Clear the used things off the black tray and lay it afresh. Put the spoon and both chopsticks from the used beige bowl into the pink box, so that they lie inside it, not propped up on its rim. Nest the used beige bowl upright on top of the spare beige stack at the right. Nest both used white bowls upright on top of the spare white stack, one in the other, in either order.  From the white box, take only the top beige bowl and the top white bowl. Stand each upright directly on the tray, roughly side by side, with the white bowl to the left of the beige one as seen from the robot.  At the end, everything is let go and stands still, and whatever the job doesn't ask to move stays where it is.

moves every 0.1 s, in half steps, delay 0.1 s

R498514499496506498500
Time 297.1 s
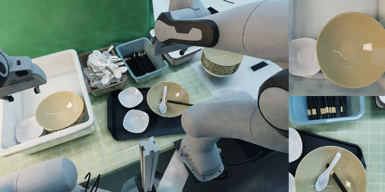C555 R530644402498600498593503536078e571559296 L389639347500600501592499538078e433563237

R499526497494512498500
R498560495484524496500
R495580496481532494500
R492608494474540494460
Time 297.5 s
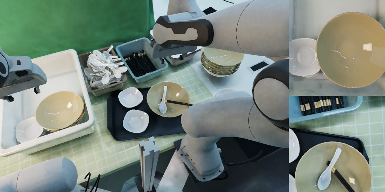C555 R530654400500599488598502520078e568556304 L389639347500600501592499538078e433563237

R489616495472548495460
R492610492473544497468
R493594497477536499490
R492558499485526500509
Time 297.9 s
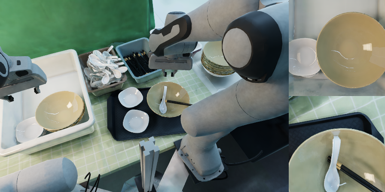C555 R528677398496595470599500489030e560552323 L389639347500600501592499538078e433563237

R496538500491516501500
R498514504497508501500
R500506500
hold
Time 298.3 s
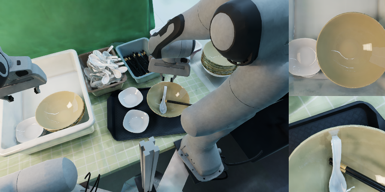C555 R528681398494594466598500481031e557552331 L389639347500600501592499538078e433563237

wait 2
R499526502512500498500
R500550504521498496500
R501586498531496493500
R501600498534496492500
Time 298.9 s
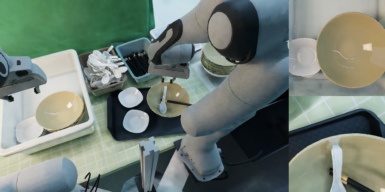C555 R528690399496598479598500483031e555554337 L389639347500600501592499538078e433563237

R499592502528498495500
R500578500519498497500
R498544504507500499500
R497526501
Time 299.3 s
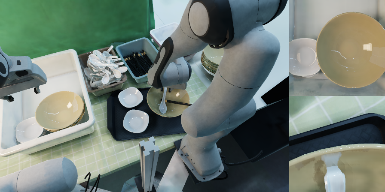C555 R528705399498600493599500484031e549557349 L389639347500600501592499538078e433563237

R496508498500500500495
R497502501500500500495
R499502497500500500493
R498500499500500500493
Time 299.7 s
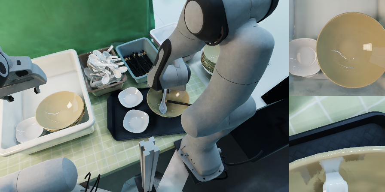C555 R528707399499600493599500483023e548558353 L389639347500600501592499538078e433563237

R498500499500500500493
R498500499500500500493
R498500499500500500494
R500500500500500500495
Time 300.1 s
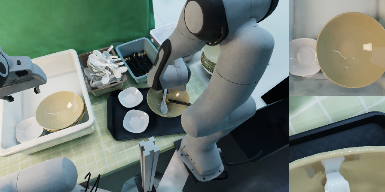C555 R528707399499600493599500484014e548558353 L389639347500600501592499538078e433563237

R500500500500500500495
R500500500500500500506
hold
hold
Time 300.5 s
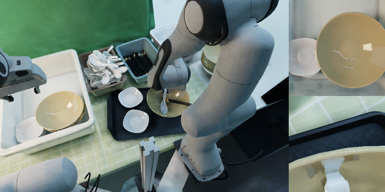C555 R528707399499600493599500484013e548558352 L389639347500600501592499538078e433563237

hold
R499480502
R500460504
R507434525500494500500
R512426544501490498500
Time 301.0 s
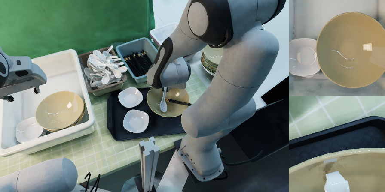C555 R528700401498600494599501485013e551556347 L389639347500600501592499538078e433563237

R521434580501484498500
R521444604501480498500
R526456624500478500500
R526462628501476498500
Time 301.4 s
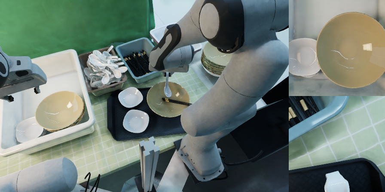C555 R531688420499600495600501498013e554555344 L389639347500600501592499538078e433563237

R526464630501476498500
R526462628501476498500
R526460628500476500500
R526460630500476500500
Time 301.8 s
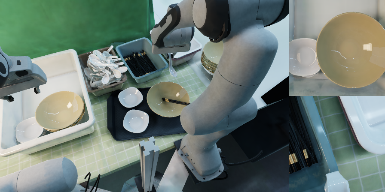C555 R536680447500600497599500516013e553559356 L389639347500600501592499538078e433563237

R526462630500476500500
R526462630500476500500
R526460628502476501500
R527460631502476501500
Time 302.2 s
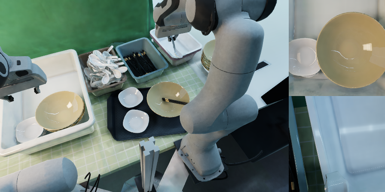C555 R540672473501600499594500534013e553566369 L389639347500600501592499538078e433563237

R523462620500478500500
R523466611500480500500
R519474584500484500500
R517480563499490502500
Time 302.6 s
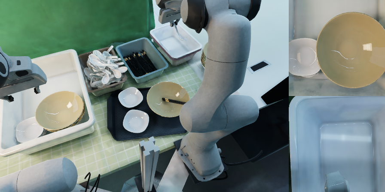C555 R544665496500600501588499547013e553574381 L389639347500600501592499538078e433563237

R510490528
R504494510
R503498497
R505498498
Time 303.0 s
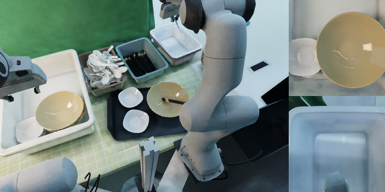C555 R544664499499600500587501549013e553578385 L389639347500600501592499538078e433563237

R507498499
R507498499
R507498499
R504498500
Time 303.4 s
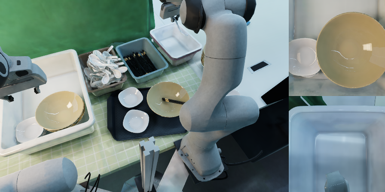C555 R545664499500600500587501549013e554578385 L389639347500600501592499538078e433563237

hold
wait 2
R503518508
R506538518499500497500
R512572533
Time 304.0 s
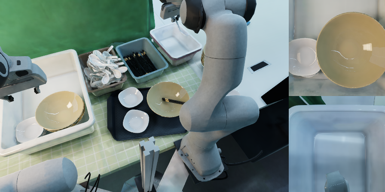C555 R546666500500600500587500549013e554580386 L389639347500600501592499538078e433563237

R514590545496500498500
R518602551494500498500
R517604553
R512592544496500498500
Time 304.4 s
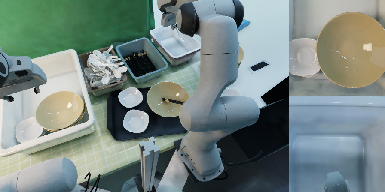C555 R549688509502600497587500549013e554595396 L389639347500600501592499538078e433563237

R509580534
R506554522
R504540512498500499500
R498524504
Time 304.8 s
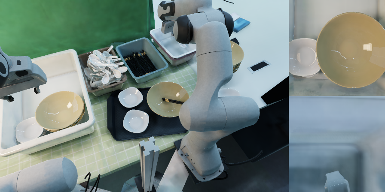C555 R551701513503600496587500549013e554608402 L389639347500600501592499538078e433563237

R499518502
R499508502500502500517
R499500502500502500517
R499498502500500500512
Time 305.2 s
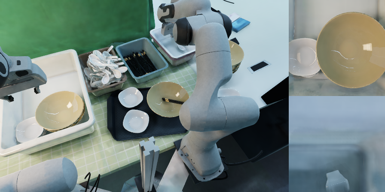C555 R551703514503600495588500548024e554610403 L389639347500600501592499538078e433563237

hold
hold
hold
hold
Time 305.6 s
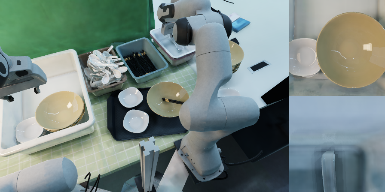C555 R551703514503600495587500548029e554610403 L389639347500600501592499538078e433563237

R500486500
R500470500
R499446493
R498434484498498499500
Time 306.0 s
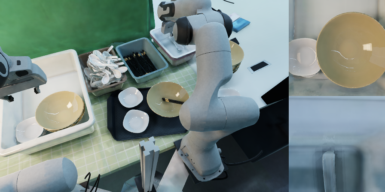C555 R551698514502600496588500548029e554606402 L389639347500600501592499538078e433563237

R494444452495494496500
R491456424492490494500
R487478386489486491500
R486486368487484490500
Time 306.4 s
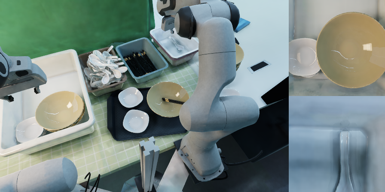C555 R549688500507599490584500554029e553592394 L389639347500600501592499538078e433563237

R485496355487484490500
R484496357487484490500
R486494357488482488500
R486492357488482486500
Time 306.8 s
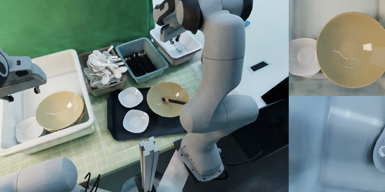C555 R546687471516597480577501564029e551574380 L389639347500600501592499538078e433563237

R484494357490482487500
R485494355490484487500
R486494357490484487500
R485492359490482487500
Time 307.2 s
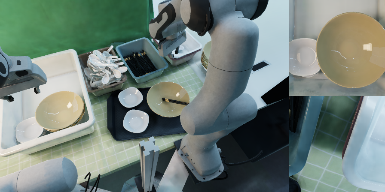C555 R542686441528593474568500573029e550563364 L389639347500600501592499538078e433563237

R483492359488482486500
R484492357488482486500
R486492357491484485500
R485494359493484486500
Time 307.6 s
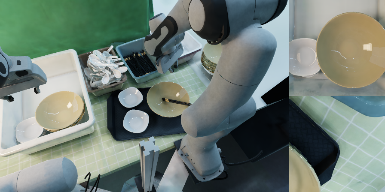C555 R539684416539587471559501581029e551557350 L389639347500600501592499538078e433563237

R487494366493484486500
R487494377493484486500
R489494407496488490500
R492496432496492494500
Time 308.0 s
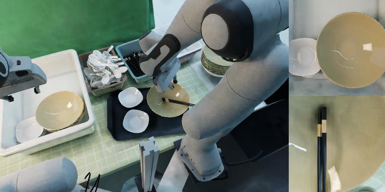C555 R536683387552581472548500588029e553553335 L389639347500600501592499538078e433563237

R498498469
R499498491
hold
hold
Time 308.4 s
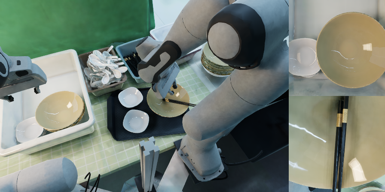C555 R536683384553580472547500588029e554553331 L389639347500600501592499538078e433563237

hold
hold
R511524494504502502500
R520546489508504501500
R533576483512504503500
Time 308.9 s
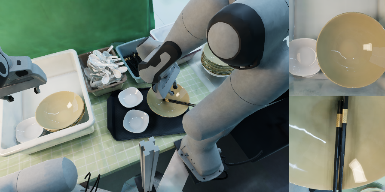C555 R538687382552581473548498588029e553553334 L389639347500600501592499538078e433563237

R537588483512504503500
R536580487509504504500
R532566490506502502500
R519538497
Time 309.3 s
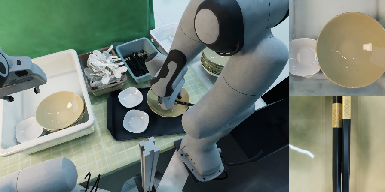C555 R545702379550583476551494586029e550555343 L389639347500600501592499538078e433563237

R512524496
R504510500502500501495
R502504501502500501495
R502502501500500500494
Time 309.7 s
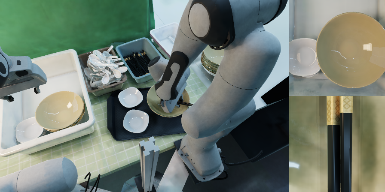C555 R546705379550584477551494586023e549556348 L389639347500600501592499538078e433563237

R500500500500498500494
R500500500500498500494
R500500500500500500494
R500500500500500500495
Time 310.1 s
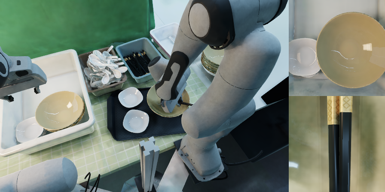C555 R546705379550584477551494586012e549556348 L389639347500600501592499538078e433563237

R500500500500500500495
R500500500500500500495
R500500500500500500507
hold
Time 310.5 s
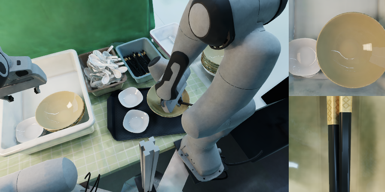C555 R546705379550584477551494586012e549556348 L389639347500600501592499538078e433563237

hold
hold
R497478503
R495456507
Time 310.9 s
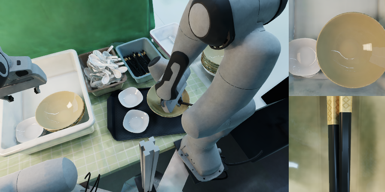C555 R546705379550584477551494586012e551555344 L389639347500600501592499538078e433563237

R493428527501500503500
R493418543502500505500
R497424579501500507500
R502434603502500510500
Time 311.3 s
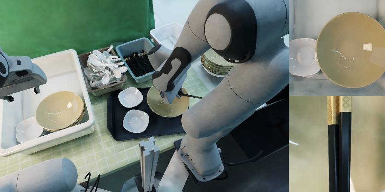C555 R545689388547586479550493586012e555553335 L389639347500600501592499538078e433563237

R504450625502500512500
R505458628504498512500
R501464633504498510500
R503464633504498512500
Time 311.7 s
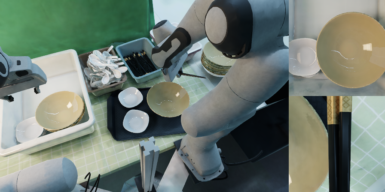C555 R546679415540590483550494587012e556554340 L389639347500600501592499538078e433563237

R502466635501498513500
R502468635501500513500
R499470636504500512500
R500472634504498512500
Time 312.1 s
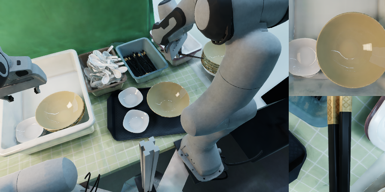C555 R546673443531594487549496587012e553558353 L389639347500600501592499538078e433563237

R502474635503498514500
R503474638503498514500
R502478640503498514500
R500480639503498514500
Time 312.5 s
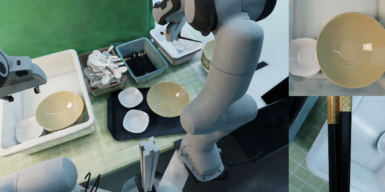C555 R547667471522597491548497588012e552566369 L389639347500600501592499538078e433563237

R498486629501498513500
R498488623502498512500
R498492592501498509500
R497494568501498509500
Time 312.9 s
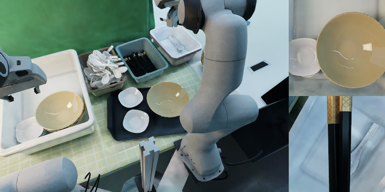C555 R548665496514599494547499588012e551577383 L389639347500600501592499538078e433563237

R498496530
R498496510
R497498497
R496498498
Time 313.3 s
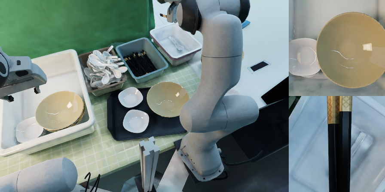C555 R548665500512599494547500588012e552582387 L389639347500600501592499538078e433563237

hold
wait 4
R499514497498500499500
R498530495496502500500
R497568492492502503500
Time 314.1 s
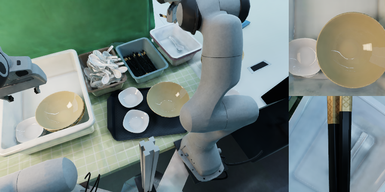C555 R547667498512599492547502588012e552583389 L389639347500600501592499538078e433563237

R497594492490502504500
R498618490487502505500
R496624488487504505500
R496608494490502504500
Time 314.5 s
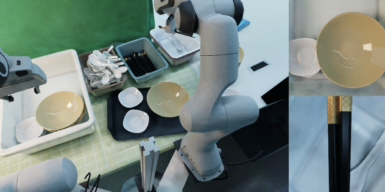C555 R547686495509598483548510587012e552589393 L389639347500600501592499538078e433563237

R497592497492502503500
R497560501
R499542502
R500522504
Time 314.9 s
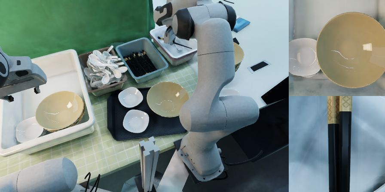C555 R546704494507597478549516586012e552599398 L389639347500600501592499538078e433563237

R500516504
R500506504500500500514
R500502504500500500514
R501498503500500500511
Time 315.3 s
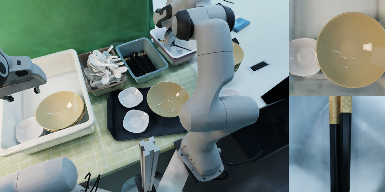C555 R546706494507597478549516586026e552600399 L389639347500600501592499538078e433563237

R499500502
hold
hold
hold
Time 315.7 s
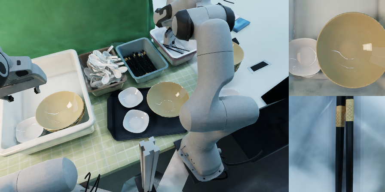C555 R546706494507597478549516586026e552600399 L389639347500600501592499538078e433563237

hold
R502488501
R502474501
R502450494
R503436488499500502500
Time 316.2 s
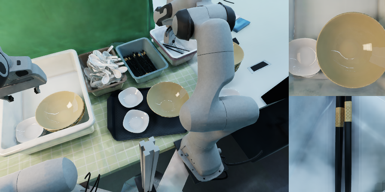C555 R546701495507597478549516585026e552597397 L389639347500600501592499538078e433563237

R504438458496504505500
R506448433494508508500
R509466395493512512500
R511476376492514514500
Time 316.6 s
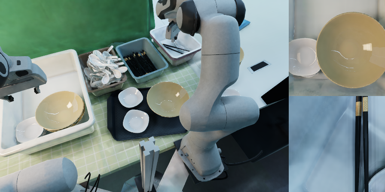C555 R547690483501596474553522582026e555584389 L389639347500600501592499538078e433563237

R511484361492514514510
R512482362491514516510
R511480361491516516507
R512480362493516517500
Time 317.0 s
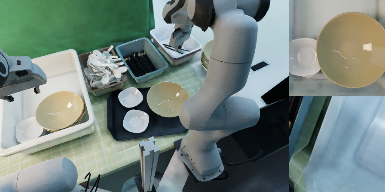C555 R550686458489594467558533575035e558570376 L389639347500600501592499538078e433563237

R510482363493514517500
R509484360493514517500
R510482363493514517500
R512480362495514517500
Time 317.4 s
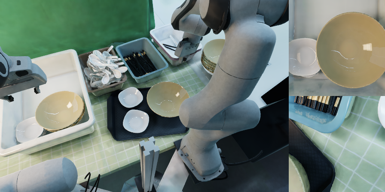C555 R552682426473589463561546564035e561558355 L389639347500600501592499538078e433563237

R512482373496514516500
R510482383496512516500
R507488412495508511500
R504490434496506509500
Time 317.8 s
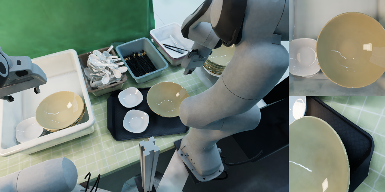C555 R554679403461584462561555557035e561553338 L389639347500600501592499538078e433563237

R502496470
R500500489
hold
hold
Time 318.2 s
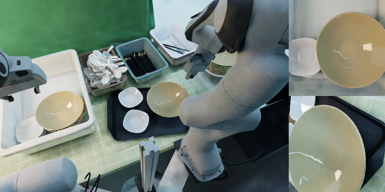C555 R555678399459583462561556556035e562553335 L389639347500600501592499538078e433563237

hold
R494526504
R486550507
R478582510
R473592513
R478582510
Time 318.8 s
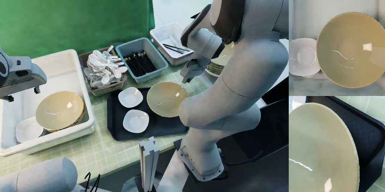C555 R551692400459583461561556556035e561555346 L389639347500600501592499538078e433563237

R482568506
R489540500
R493524497
R496508498503500499464
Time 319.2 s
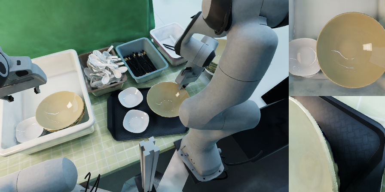C555 R549702401459583461561556556035e561559357 L389639347500600501592499538078e433563237

R498502499503500499464
R498500499500500500479
hold
hold
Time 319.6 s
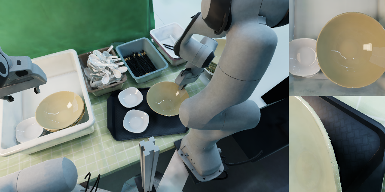C555 R548703400459583462561556556003e561559358 L389639347500600501592499538078e433563237

hold
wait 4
R502476496
R503454493
R511414485500502500497
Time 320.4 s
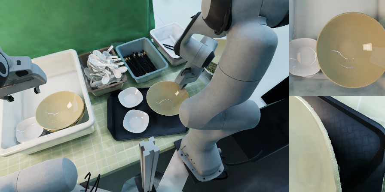C555 R548699401459583462561555556003e561557352 L389639347500600501592499538078e433563237

R517394481
R539390495499508502497
R557398509497514501497
R586420532497522501497
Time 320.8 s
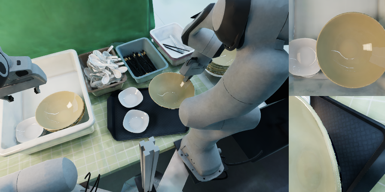C555 R553681400457583465564555553003e562553335 L389639347500600501592499538078e433563237

R601434544497528501497
R611446555498530504497
R613452556497530503497
R615456561497532503497
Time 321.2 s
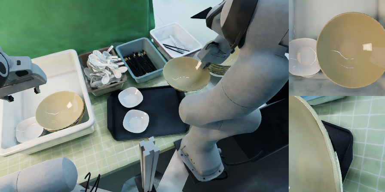C555 R577666411449583477575556536003e566553334 L389639347500600501592499538078e433563237

R614458563497532503497
R615462561498534504497
R615464561498534504497
R615470561498534504497
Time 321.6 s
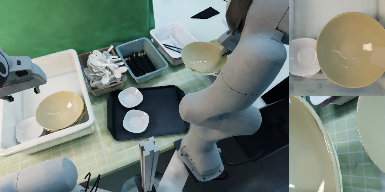C555 R601659424444582490581557515003e572556344 L389639347500600501592499538078e433563237

R617472562498532504497
R612478560498530504497
R602480556498530504497
R575486543500522504497
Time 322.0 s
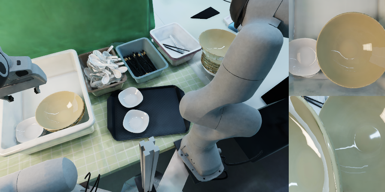C555 R624655437442582504581558495003e579561355 L389639347500600501592499538078e433563237

R557490530501516503497
R523494512499506502497
R508494501
R497496497
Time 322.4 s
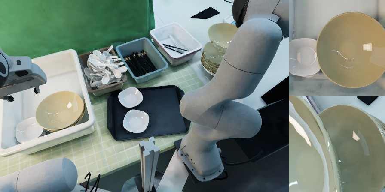C555 R631654441442581508581558490003e583564361 L389639347500600501592499538078e433563237

R500496496
R500496496
R500496496
R500498496
hold
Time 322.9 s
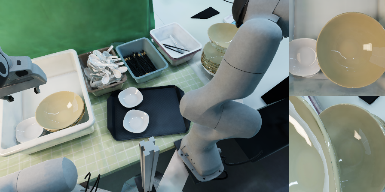C555 R631654441442581508580558490003e582564360 L389639347500600501592499538078e433563237

hold
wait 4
R504514506
R506526511
R512556522
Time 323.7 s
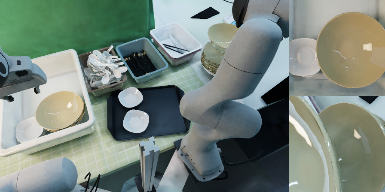C555 R632656441442581507581558490003e583565362 L389639347500600501592499538078e433563237

R515574530
R518582529
R515578526
R508554516
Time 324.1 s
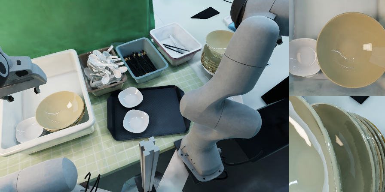C555 R635672446442581507581558490003e587571370 L389639347500600501592499538078e433563237

R504538510
R502518505
R503512503
R501506503499500502529
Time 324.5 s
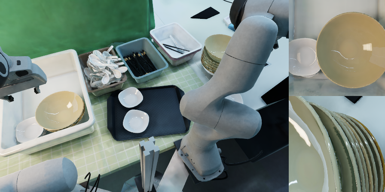C555 R635677447442581507581558490003e588574373 L389639347500600501592499538078e433563237

R501504503499500502529
R502504501500500500524
R503508499
R502506501
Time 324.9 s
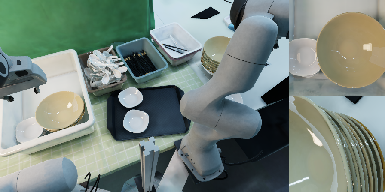C555 R635677447442581507580559490033e589574373 L389639347500600501592499538078e433563237

hold
hold
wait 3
R506492500
R512486498
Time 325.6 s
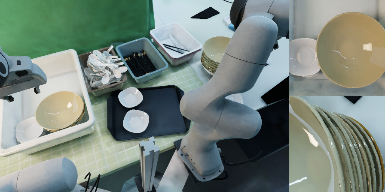C555 R635677447442581507580558490031e589575373 L389639347500600501592499538078e433563237

R521466496
R525454491
R505444483490494494500
R481446473483488489500
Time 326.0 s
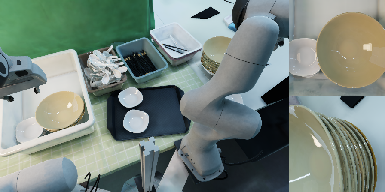C555 R640669446443582505581557490031e587572371 L389639347500600501592499538078e433563237

R431456462474478478500
R403464453468474473500
R382472444465470466495
R381474448467468465495
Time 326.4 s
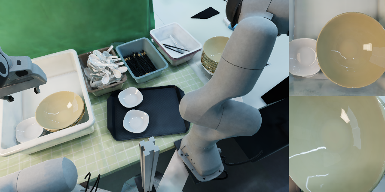C555 R622661437460589477592540495029e578564363 L389639347500600501592499538078e433563237

R382474444469464465500
R384474445469462465500
R388474446472462464500
R389474449474462463500
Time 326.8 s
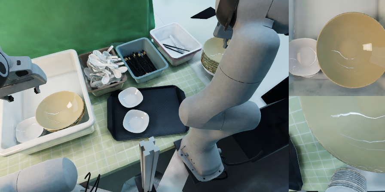C555 R598655427493587451597517516024e567557352 L389639347500600501592499538078e433563237

R405476453479466467500
R418478459481468473500
R447486471488478482500
R467492482492486488500
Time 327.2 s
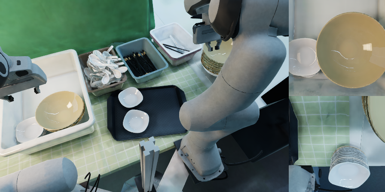C555 R580651420522578441593501537024e562555345 L389639347500600501592499538078e433563237

R490496492498496495500
R500496494
R502498496
hold
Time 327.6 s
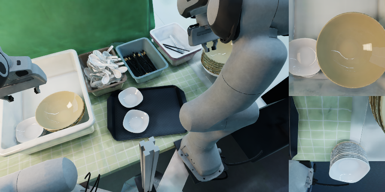C555 R578651419525577441592500538024e561555345 L389639347500600501592499538078e433563237

hold
hold
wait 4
R481510494502502505500
R462518488507506509500
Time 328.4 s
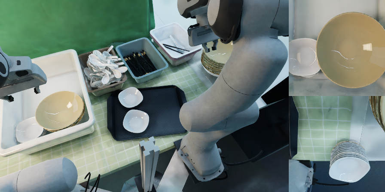C555 R578651418524577441593500538024e561554343 L389639347500600501592499538078e433563237

R428534476513512516500
R409542468517514520500
R390554462520516524500
R384558460521518526500
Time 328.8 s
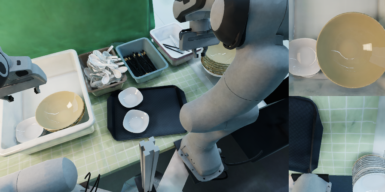C555 R560659413507586449595510530024e561553337 L389639347500600501592499538078e433563237

R381558459521518528500
R383556459523516527500
R382556461523516527500
R380558460523514527500
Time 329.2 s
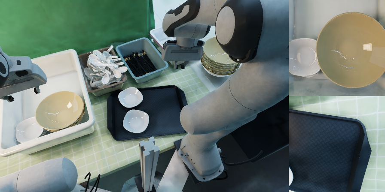C555 R536671405484592464595525521024e560552329 L389639347500600501592499538078e433563237

R382558461523512529500
R381556463523512529500
R388552466521512526500
R398550470520510524500
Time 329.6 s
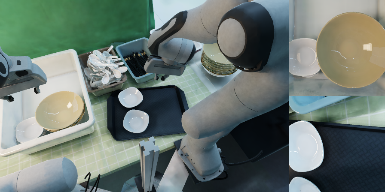C555 R512682397464591481590540519024e558552329 L389639347500600501592499538078e433563237

R422540480516508518500
R443530485512506514500
R473512497506502507500
R488504502
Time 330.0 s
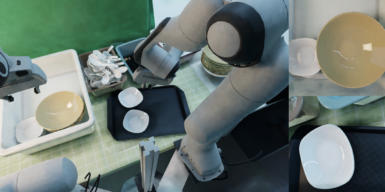C555 R500688393455589490586546520024e553553334 L389639347500600501592499538078e433563237

hold
hold
hold
R494524508
R490550513
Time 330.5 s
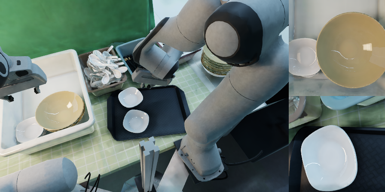C555 R500689393455589490586547520024e549554338 L389639347500600501592499538078e433563237

R484584522
R479598524
R477588519
R482574512
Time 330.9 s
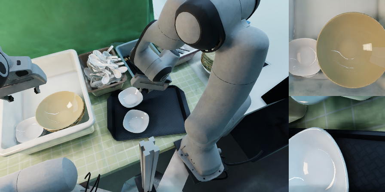C555 R497704396455589489586546520024e539559351 L389639347500600501592499538078e433563237

R487542505
R491526501
R496510500499500502476
R498504499499500502476
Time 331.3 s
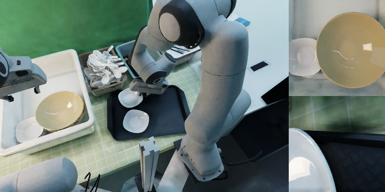C555 R495713397455588489586547520012e532565360 L389639347500600501592499538078e433563237

R499502502500500500488
R500502500500500500493
R500502500500500500493
R500502500500500500493
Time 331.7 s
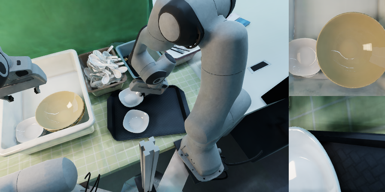C555 R495713397454588489586547519007e533565360 L389639347500600501592499538078e433563237

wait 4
R503480499
R507460499
R532434492499506502493
R556424486500510504494
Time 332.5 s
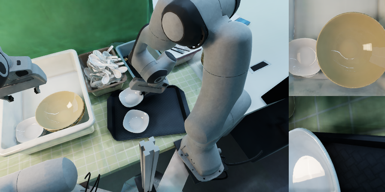C555 R496709398454588490586547519005e536563356 L389639347500600501592499538078e433563237

R590432488499514508500
R608440496498516510500
R622450508497518512500
R627452519497518512497
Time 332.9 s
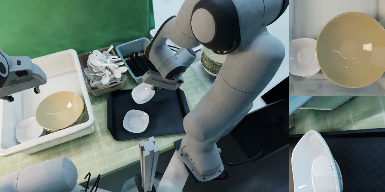C555 R518695397448585496585552507003e552554341 L389639347500600501592499538078e433563237

R627454523500518511497
R628456521500516511497
R625460507500516511497
R625462496498514510497
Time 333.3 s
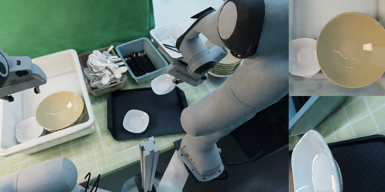C555 R545687402442581504581558496003e564553329 L389639347500600501592499538078e433563237

R623464476499514508497
R622464462499512508497
R618464446501512509497
R615466438501512509497
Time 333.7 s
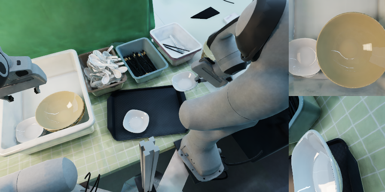C555 R571680395438578510577562488003e568553316 L389639347500600501592499538078e433563237

R606464428501514507497
R602462422501514507497
R597460415502514510497
R597460415502514510497
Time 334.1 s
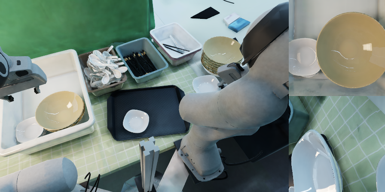C555 R594673380436575518572566480003e566555305 L389639347500600501592499538078e433563237

R594462431502514510497
R590464445501514507497
R572474467501508507497
R556482480500506506497e520492535
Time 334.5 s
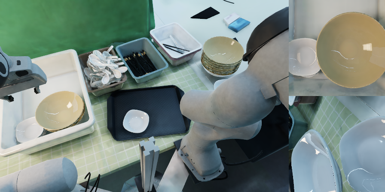C555 R613666368435571526566570474003e566555304 L389639347500600501592499538078e433563237

R523492497
R506496502
R493500501
R495498502
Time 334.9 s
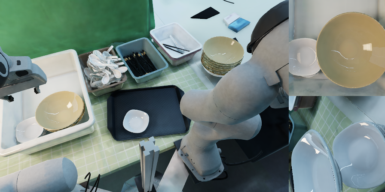C555 R616666367434570526565571473003e568555307 L389639347500600501592499538078e433563237

R496498500
R496498500
hold
hold
hold
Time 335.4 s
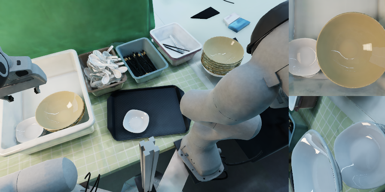C555 R616665367434570527565571473003e569554310 L389639347500600501592499538078e433563237

hold
R505522509502498501497
R510544517
R516576529
R518588534500496500497
R515576526
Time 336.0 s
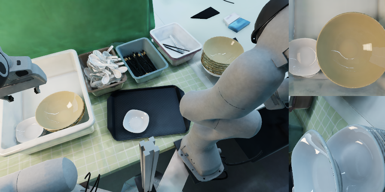C555 R618678371433570526565572474003e575554323 L389639347500600501592499538078e433563237

R511562515
R506536507
R504524502
R504510502503500499521
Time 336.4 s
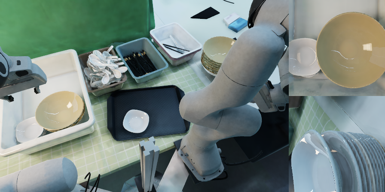C555 R618687373433569526565572475003e581556340 L389639347500600501592499538078e433563237

R506502500503500499521
R504500500500500500519
hold
hold
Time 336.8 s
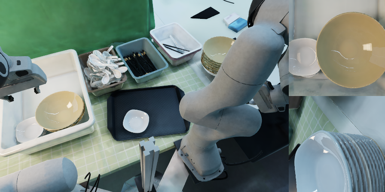C555 R619687373433569527565572475025e582557341 L389639347500600501592499538078e433563237

hold
hold
hold
hold
hold
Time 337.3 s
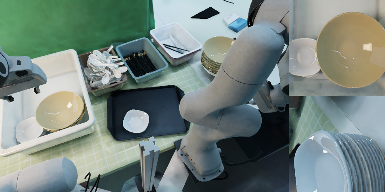C555 R619687373433569527565572475024e582557341 L389639347500600501592499538078e433563237

hold
R509490495
R518480493
R528464486
R529454484502498501500
R496456483501486498500
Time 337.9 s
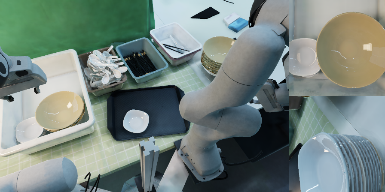C555 R623683371433569526565572476024e581556338 L389639347500600501592499538078e433563237

R466462488500478496500
R413478496497466492500
R385490500498460490500
R367500507498456488500
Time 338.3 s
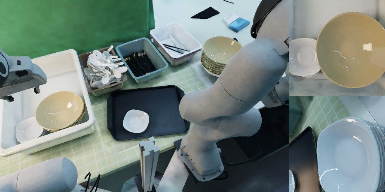C555 R610676369431572509571570492024e574554321 L389639347500600501592499538078e433563237

R369502512500456489500
R373502525500456489500
R375504539500456489500
R378508553502458490500
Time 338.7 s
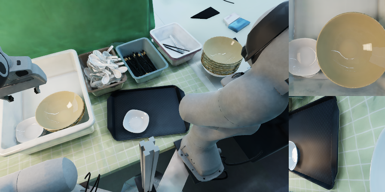C555 R583677374437577486575564518024e569555308 L389639347500600501592499538078e433563237

R378508557504460491500
R378510548504462491500
R375512534503462493500
R371514517503464493500
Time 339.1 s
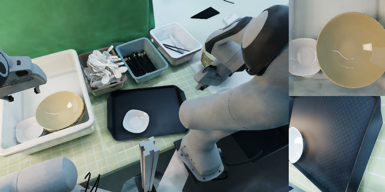C555 R557678383449580470569559541024e569554313 L389639347500600501592499538078e433563237

R370514510505464493500
R370514495505464493500
R372516485507462494500
R375520471507458494500
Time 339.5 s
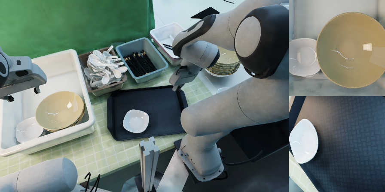C555 R534681383461583461558555559024e567553319 L389639347500600501592499538078e433563237

R375524463509456495500
R385528463509456495500
R394528468509458495500
R422520480505468498500
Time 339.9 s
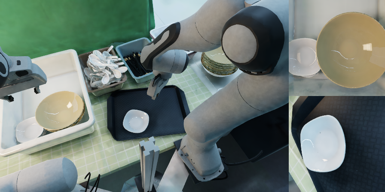C555 R507686374481587455534549581024e558552328 L389639347500600501592499538078e433563237

R443516491504478500500
R478508501502490501500
R493504501
hold
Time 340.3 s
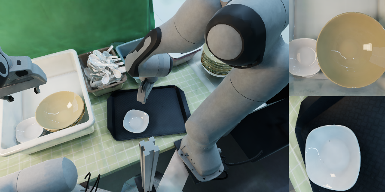C555 R499688372486588455526548584024e552553333 L389639347500600501592499538078e433563237

hold
hold
R493524501
R484548502
R473584502
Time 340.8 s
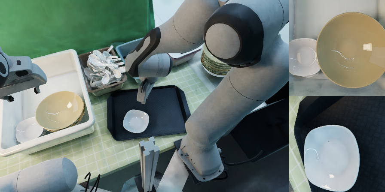C555 R498692372486588455526548584024e547555338 L389639347500600501592499538078e433563237

R467598501
R472588499
R480572496502502501500
R489542495
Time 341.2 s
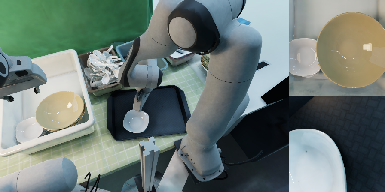C555 R493710372486588455526548584024e534561351 L389639347500600501592499538078e433563237

R493526495
R496510498502500501475
R497502501502500501475
R500500500500500500490
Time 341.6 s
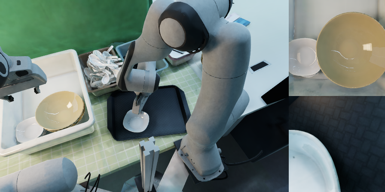C555 R493713371486588455526547584006e530564355 L389639347500600501592499538078e433563237

R500500500500500500493
R500500500500500500493
R500502500500500500493
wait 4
R504480500
R506460500500502500493
R532434501498510499493
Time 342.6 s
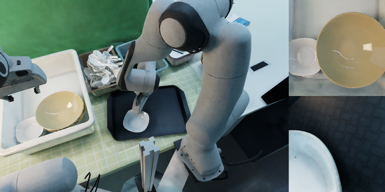C555 R493711372485588455527547584005e534562352 L389639347500600501592499538078e433563237

R556424500496516500494
R593432511495526502495
R610440522492534503500
R621450533491538505500
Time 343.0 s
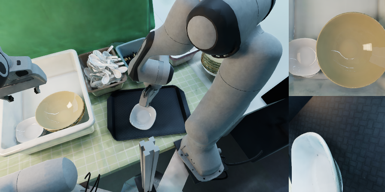C555 R509698374476587456542550576003e549555340 L389639347500600501592499538078e433563237

R620452540491538507496
R621456538493538506496
R625458529493534506496
R629460513493532506496
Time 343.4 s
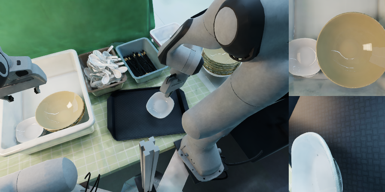C555 R534689382460583461559556559003e562553330 L389639347500600501592499538078e433563237

R631462503493530506496
R628462484495530507496
R623462471495530507496
R619460454495532507496
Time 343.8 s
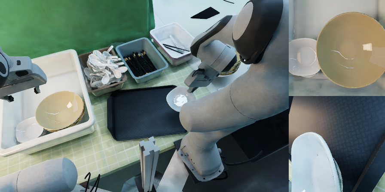C555 R561682381448579469568561541003e568553318 L389639347500600501592499538078e433563237

R620462446495532507496
R622460452497532507496
R624460463497532507496
R628458480496534509496
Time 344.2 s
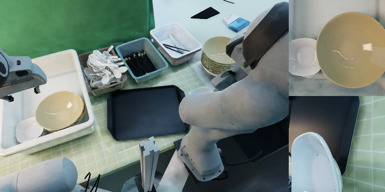C555 R586675372438576482573565522003e569554310 L389639347500600501592499538078e433563237

R628460491496534509496
R622462499498532510496
R610464501498530510496
R582472500499524508496
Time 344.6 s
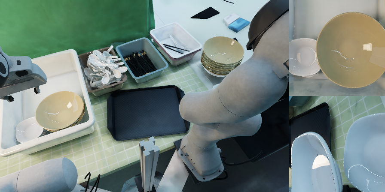C555 R612667371431572497572569502003e572554316 L389639347500600501592499538078e433563237

R561480500500518506496
R523488501500508504496
R505496498
R496498498
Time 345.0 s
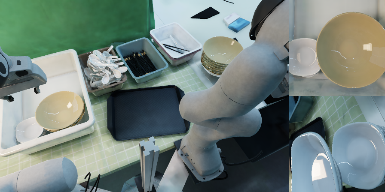C555 R620665371429570503570571497003e575554323 L389639347500600501592499538078e433563237

R496498500
hold
hold
hold
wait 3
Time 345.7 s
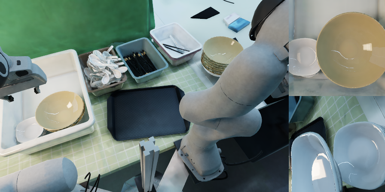C555 R619664371429570503570571497003e575554323 L389639347500600501592499538078e433563237

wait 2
R498522510
R498546521
R497576533501498498496
R500588537
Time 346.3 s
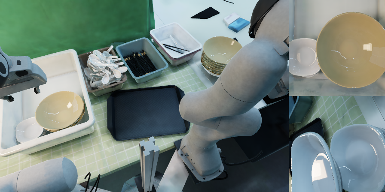C555 R618672374429570503570571497003e577555331 L389639347500600501592499538078e433563237

R501576529
R503560519500498500496
R503536508
R503524503
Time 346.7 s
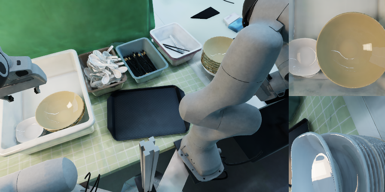C555 R618685378429570501570571498003e581558346 L389639347500600501592499538078e433563237

R504512500500502500520
R505504498500502500520
R504500500500500500519
hold
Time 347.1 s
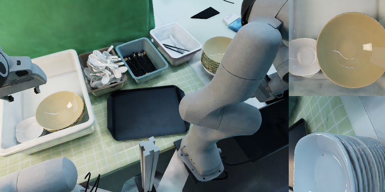C555 R618686378429571502571571498024e581559349 L389639347500600501592499538078e433563237

hold
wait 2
R511494500 L485512509502508494500
R520484500 L473524519502516490500
R533466499 L449546535504528480500
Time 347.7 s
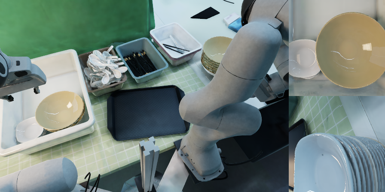C555 R620685378429571502571571498024e581559348 L387642349504600502594496533078e429562242

R540456497 L435556546505538474500
R542432498 L420566555504542469460
R539416499 L415570558502546468460
R529406499500500500540 L423564559500544470460
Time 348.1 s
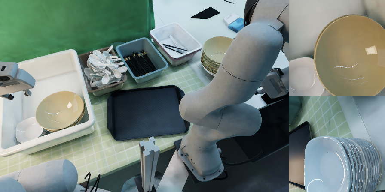C555 R629672378429571502571571498024e581557343 L372655358524597500597476502040e417557263

R520408498500500500540 L428558552498540469482
R510428498500500500540 L444540540499530478500
R507444499500500500519 L458530528498522484505
R503476499499500502507 L484510513499510493500
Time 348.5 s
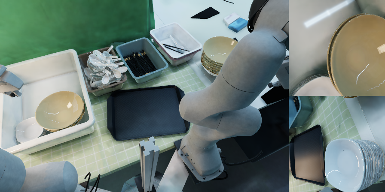C555 R632656378429571502571571498076e579555335 L360665366538592491590461481023e407559287

R500494500 L494500504
R500504500
hold
hold
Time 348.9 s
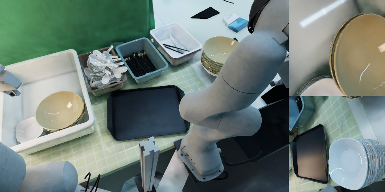C555 R632655378429570501570571498076e578555334 L359665367540591491589459480022e406560291

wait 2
L509520504
L517538507
L530570512
L534584517
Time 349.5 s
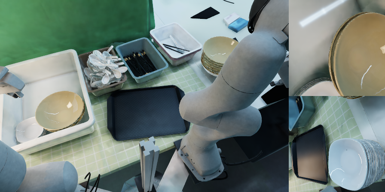C555 R632655378429570502570571498076e578555334 L362672368540591491589459481022e406561294

L537588515
L533582514
L525558508
L516540503
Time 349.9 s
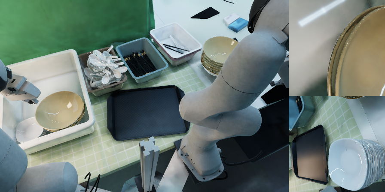C555 R632655378429570502570571498076e578555334 L369689370540591490589459481022e405564302

L509522499
L506516500
L504510502503502499478
L501504503503502499478
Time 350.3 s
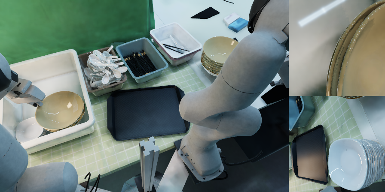C555 R632655378429570502570571498076e578555334 L371692370540591491589459480015e405565304

L500500500500500500493
hold
hold
hold
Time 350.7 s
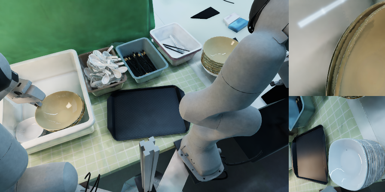C555 R632655378429570502570571498076e578555334 L371692370540591491589459480005e405565304

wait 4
L497496501
L496490500501500498496
L490482502500500496496
L488478502
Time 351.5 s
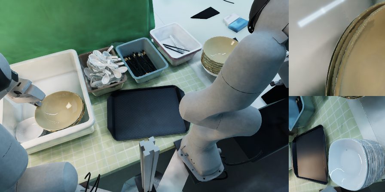C555 R632655378429570502570571498076e578555334 L370691370541591491589458480004e405565304

L490480504500500496496
L495484502
L495492502499500497514
L497498501501500498510
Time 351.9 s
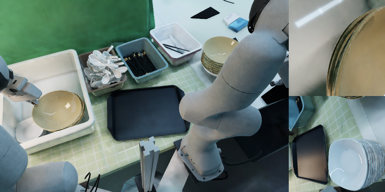C555 R632655378429570502570571498076e578555334 L369688370542590490588457480004e405565303

L499502502501500498510
L501504503
L503508503
L506510502
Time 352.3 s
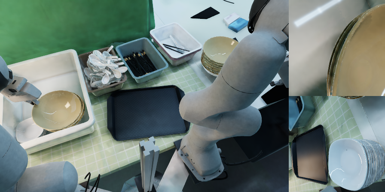C555 R632655378429570502570571498076e578555334 L369688370543590490588456480013e404565304

L506514502
L506514502
L502508505502500501488
L502502505502500501488
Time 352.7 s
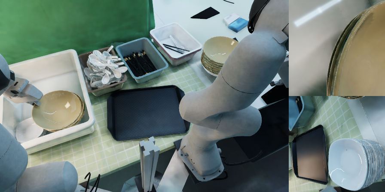C555 R632655378429570502570571498076e578555334 L370691370543590490588456480004e404565304

L501498503
L499498502
hold
hold
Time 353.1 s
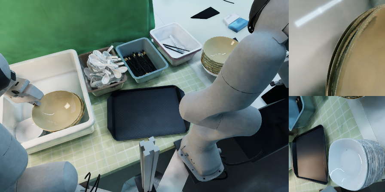C555 R632655378429570502570571498076e578555334 L370691370542590491588457480004e404565304

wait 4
L500486500500498496497
L500472500499500493497
L498436499496500488497
L500412500495500485497
L521394502495500487497
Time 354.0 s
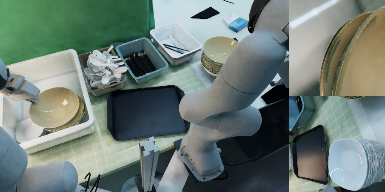C555 R632655378429570502570571498076e578555334 L370682370548587490585451480004e405564301

L540396502496502490497
L584422507496502494497
L607444508497502497497
L631472509
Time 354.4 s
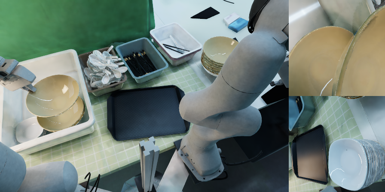C555 R632655378429570502570571498076e578555334 L384662372554583487581444480004e409559289

L640482513
L642494514500500500497
L642500514
L639508515500502500497
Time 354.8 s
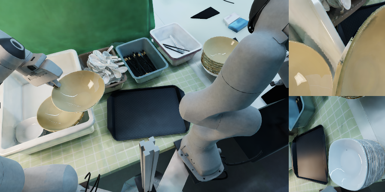C555 R632655378429570502570571498076e578555334 L413659374554583486580444479004e415557282

L639510515
L642518514
L640522513500500500497
L637532514
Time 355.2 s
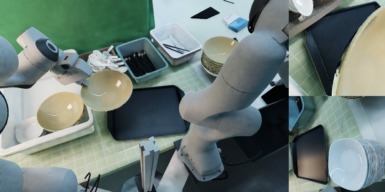C555 R632655378429570502570571498076e578555334 L442662377554583486580444478004e420557283

L636536518498502499497
L636542518
L636544518500502500497
L632550516
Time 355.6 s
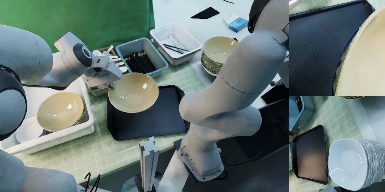C555 R632655378429570502570571498076e578555334 L467669379554583484579444477004e425559291

L632556516
L621560516501500498497
L610560516
L580546512498500499497
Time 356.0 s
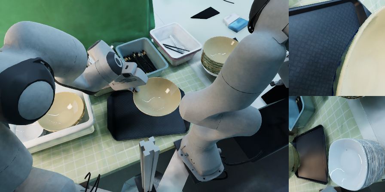C555 R632655378429570502570571498076e578555334 L495683382554583484579444475004e433565305

L559534510
L527514507
L510504502
hold
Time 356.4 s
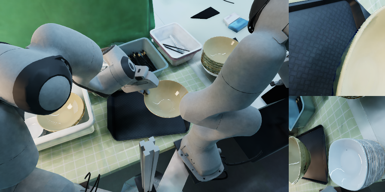C555 R632655378429570502570571498076e578555334 L503687383554582483579443476004e437569311

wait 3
L503514499501498498497
L502528501501496498497
L502546501501494498497
L502550501501494498497
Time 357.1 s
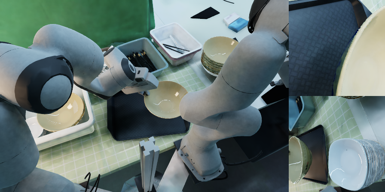C555 R632655378429570502570571498076e578555334 L503692383555582485579443478004e437570313

L503544503
L503538503501496498497
L503526503
L503518503
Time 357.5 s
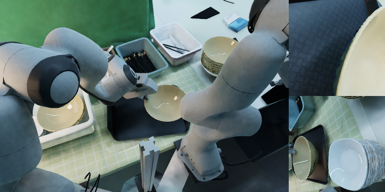C555 R632655378429570502570571498076e578555334 L503700383556582486579442480004e438574318

L501506503503500499527
L499502502501500498527
L500500500500500500523
hold
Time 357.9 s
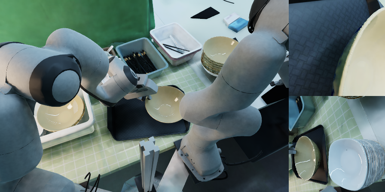C555 R632655378429570502570571498076e578555334 L503700383557581487579442480033e439575318

hold
L498504499
L498504499
hold
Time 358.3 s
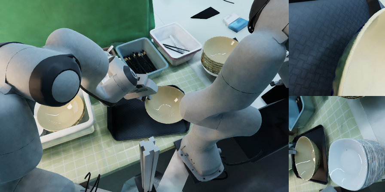C555 R632655378429570502570571498076e578555334 L503700383556582487579442480028e438574318

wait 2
L492490503
L482478506
L466456508
L453442504499496502500
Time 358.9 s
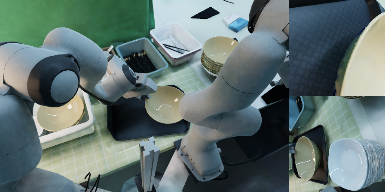C555 R632655378429570502570571498076e578555334 L500697384556582487579443479029e437572315

L432436502501486509500
L419438496502478516500
L402444489501468524500
L392450487500458530500
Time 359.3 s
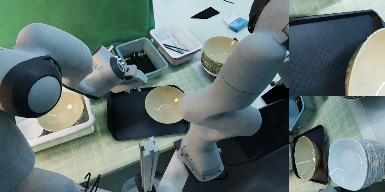C555 R632655378429570502570571498076e578555334 L484684385549587496587451493029e432564303

L384460486498454536492
L384466486496454535492
L382474487492456534500
L379476488490454535507
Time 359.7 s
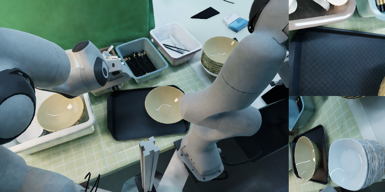C555 R632655378429570502570571498076e578555334 L460677384526596507593473525021e426558289

L383480485486454533500
L384482486484454532500
L384488486481454529500
L382492487479454530500
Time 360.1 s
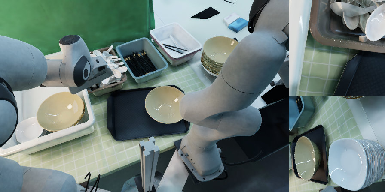C555 R632655378429570502570571498076e578555334 L435673381502600500581499558020e422557284

L385496491476454527500
L385500491475454524500
L386508491472454521500
L387508490470454520500
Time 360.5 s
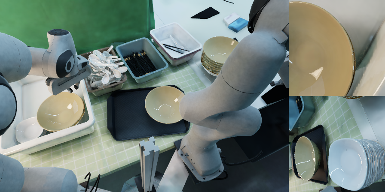C555 R632655378429570502570571498076e578555334 L410674378488597480555524580020e419558289

L389512490469454517500
L388516492469454513500
L387524490468454510500
L388528492466454508500
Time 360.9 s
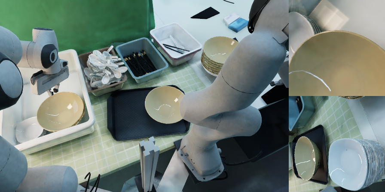C555 R632655378429570502570571498076e578555334 L390677376488590457525544586020e415562300

L398532494468458504500
L408532496470460500500
L432526497477470499500
L451518499484478497500
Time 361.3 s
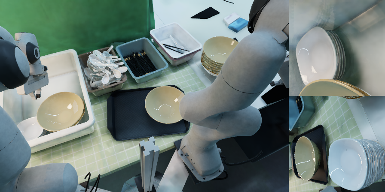C555 R632655378429570502570571498076e578555334 L366684373503576435496565576020e407572317

L482506501494490498500
hold
L506498500
L507498499
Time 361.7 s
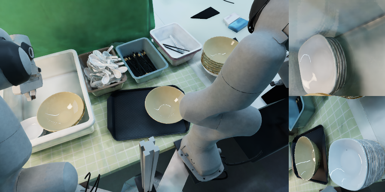C555 R632655378429570502570571498076e578555334 L364685374506574433493567574020e404576321

L503500497
hold
hold
hold
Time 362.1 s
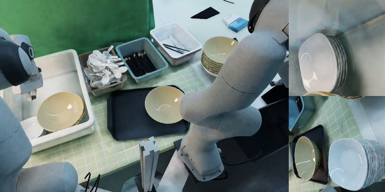C555 R632655378429570502570571498076e578555334 L364685373506575434494567574020e404576321

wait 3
L496518483
L491536466500496500500
L485560444
L481568436499496502500
L488560445
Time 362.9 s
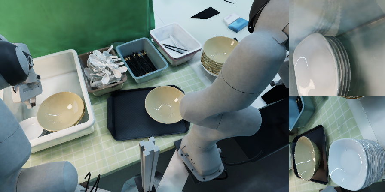C555 R632655378429570502570571498076e578555334 L362695364508574434492567574020e402576321

L494548458499498502500
L496526479
L497516486
L498508495500500500481
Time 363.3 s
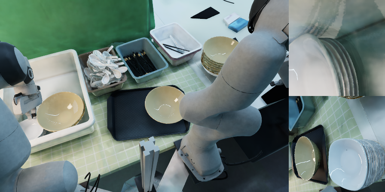C555 R632655378429570502570571498076e578555334 L361702357509574434491567574020e401577321

L498504499500502500481
L497500501500502500495
hold
hold
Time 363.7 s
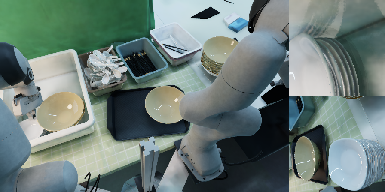C555 R632655378429570502570571498076e578555334 L361702357509574434491567574004e401577321

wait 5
L500496500496500509497
L500490500492500518497
L500480500486500533497
L501472498482500542497
L498466499480500548497
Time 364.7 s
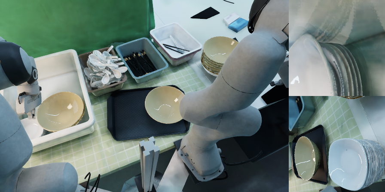C555 R632655378429570502570571498076e578555334 L361699357493569427476569568003e406577322

L500464500481500551497
L494462498484500543498
L493460495486500533498
L492444494492498518498
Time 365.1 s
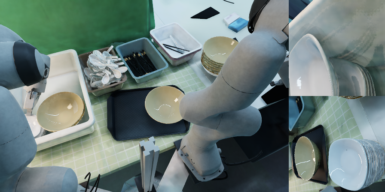C555 R632655378429570502570571498076e578555334 L361692357473554420455566560003e411576323

L493432497496500509498
L509414499
L522408499499502497498
L551408502503504493498
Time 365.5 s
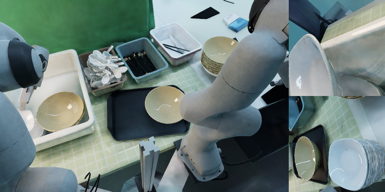C555 R632655378429570502570571498076e578555334 L361678357471552420452565559003e413572318

L568408505504506491498
L597420506505506487498
L612430508506508485498
L624450509507508483498
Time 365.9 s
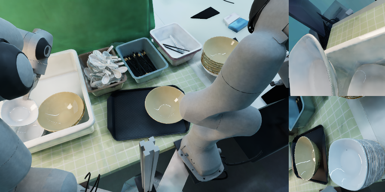C555 R632655378429570502570571498076e578555334 L379659360472558424462566565003e417564304

L627456508507508483498
L631472509507508483498
L632480510509508484498
L632496510508508482498
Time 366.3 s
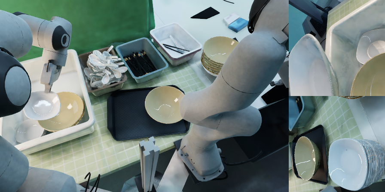C555 R632655378429570502570571498076e578555334 L406653362474566429475566571003e421560297

L632504510508508482498
L629520513508506482498
L631528514508506482498
L626542514507506483498
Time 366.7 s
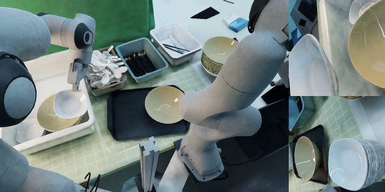C555 R632655378429570502570571498076e578555334 L434656365479573435489564576003e426561297

L625550513507506483498
L621560512507506483498
L616566512507506483498
L608576511504504484498
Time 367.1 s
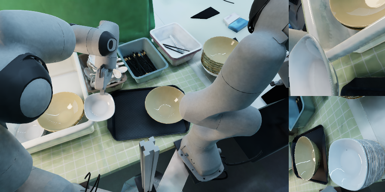C555 R632655378429570502570571498076e578555334 L456666367484578440499561579003e431564302

L606582512504504484498
L593584511504504486498
L582580511505502489498
L558560507503500493498
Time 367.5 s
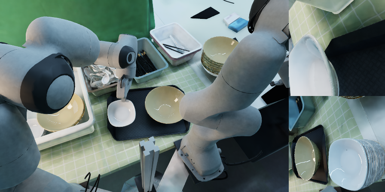C555 R632655378429570502570571498076e578555334 L479686369491582443509557581003e438570313

L543544507503500493498
L521514502
L506500500
L498494499
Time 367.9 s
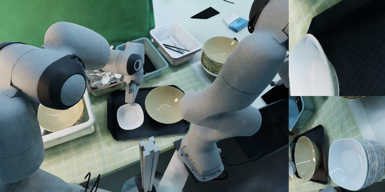C555 R632655378429570502570571498076e578555334 L484692370493583445511556582003e441574317

L499496497
hold
hold
hold
hold
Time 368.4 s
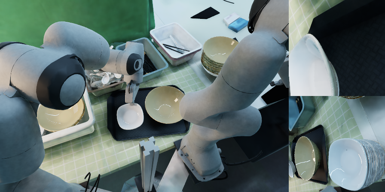C555 R632655378429570502570571498076e578555334 L484691370493583445511556582003e441574317

hold
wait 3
L500516500495500502498
L501530498490500502498
L500550500490498504498
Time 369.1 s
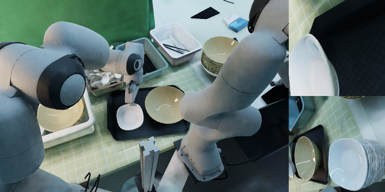C555 R632655378429570502570571498076e578555334 L484694369492581442510559580003e442576318

L501554503490498502498
L501546503495498502498
L501540503
L501526503
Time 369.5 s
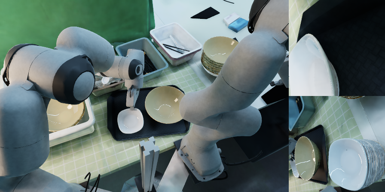C555 R632655378429570502570571498076e578555334 L484703369492578438508562578003e444581324

L500518500
L501508503499500502520
L500504504499500502520
L500500504499500502518
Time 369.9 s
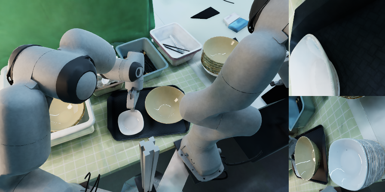C555 R632655378429570502570571498076e578555334 L484706369492578438508563578024e444583325

hold
hold
hold
hold
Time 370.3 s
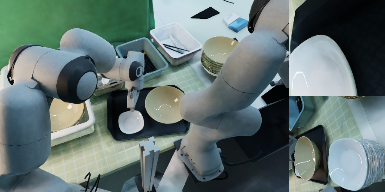C555 R632655378429570502570571498076e578555334 L484705370492578438508563577021e444583325

hold
hold
L498492499
L496484498
L491456496
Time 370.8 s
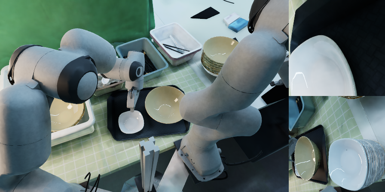C555 R632655378429570502570571498076e578555334 L484704370492578438508563577021e444581324

L487436495
L484404491
L484390491
L486390492501500498540
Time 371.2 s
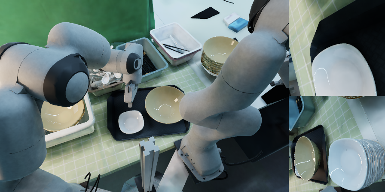C555 R632655378429570502570571498076e578555334 L481687369491578438508563578021e441575317

L488400493499500497540
L492434492498500499540
L495458496498500499522
L501486498500500500510
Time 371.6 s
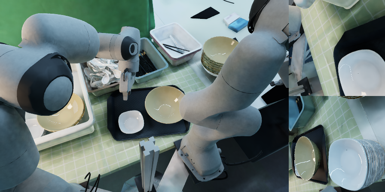C555 R632655378429570502570571498076e578555334 L480671368492578438508563577076e437568310

hold
hold
hold
hold
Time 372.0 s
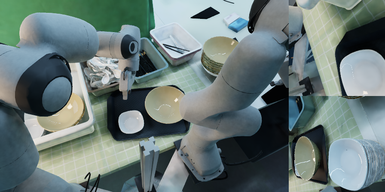C555 R632655378429570502570571498076e578555334 L480671368492578438508563577077e437568309

hold
hold
hold
hold
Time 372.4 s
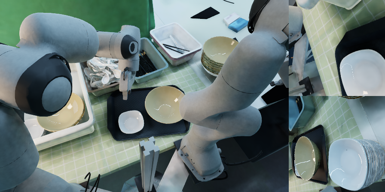C555 R632655378429570502570571498076e578555334 L480671368492578438508563577077e437568309

hold
hold
hold
hold
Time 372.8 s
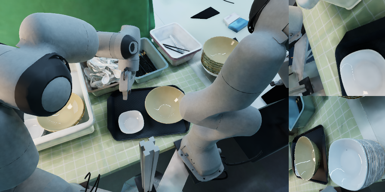C555 R632655378429570502570571498076e578555334 L480671368492578438508563577077e437568309

hold
hold
hold
hold
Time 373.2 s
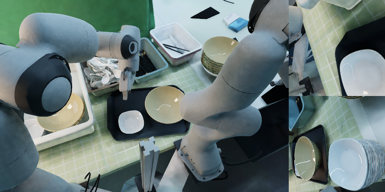C555 R632655378429570502570571498076e578555334 L480671368492578438508563577077e437568309

done
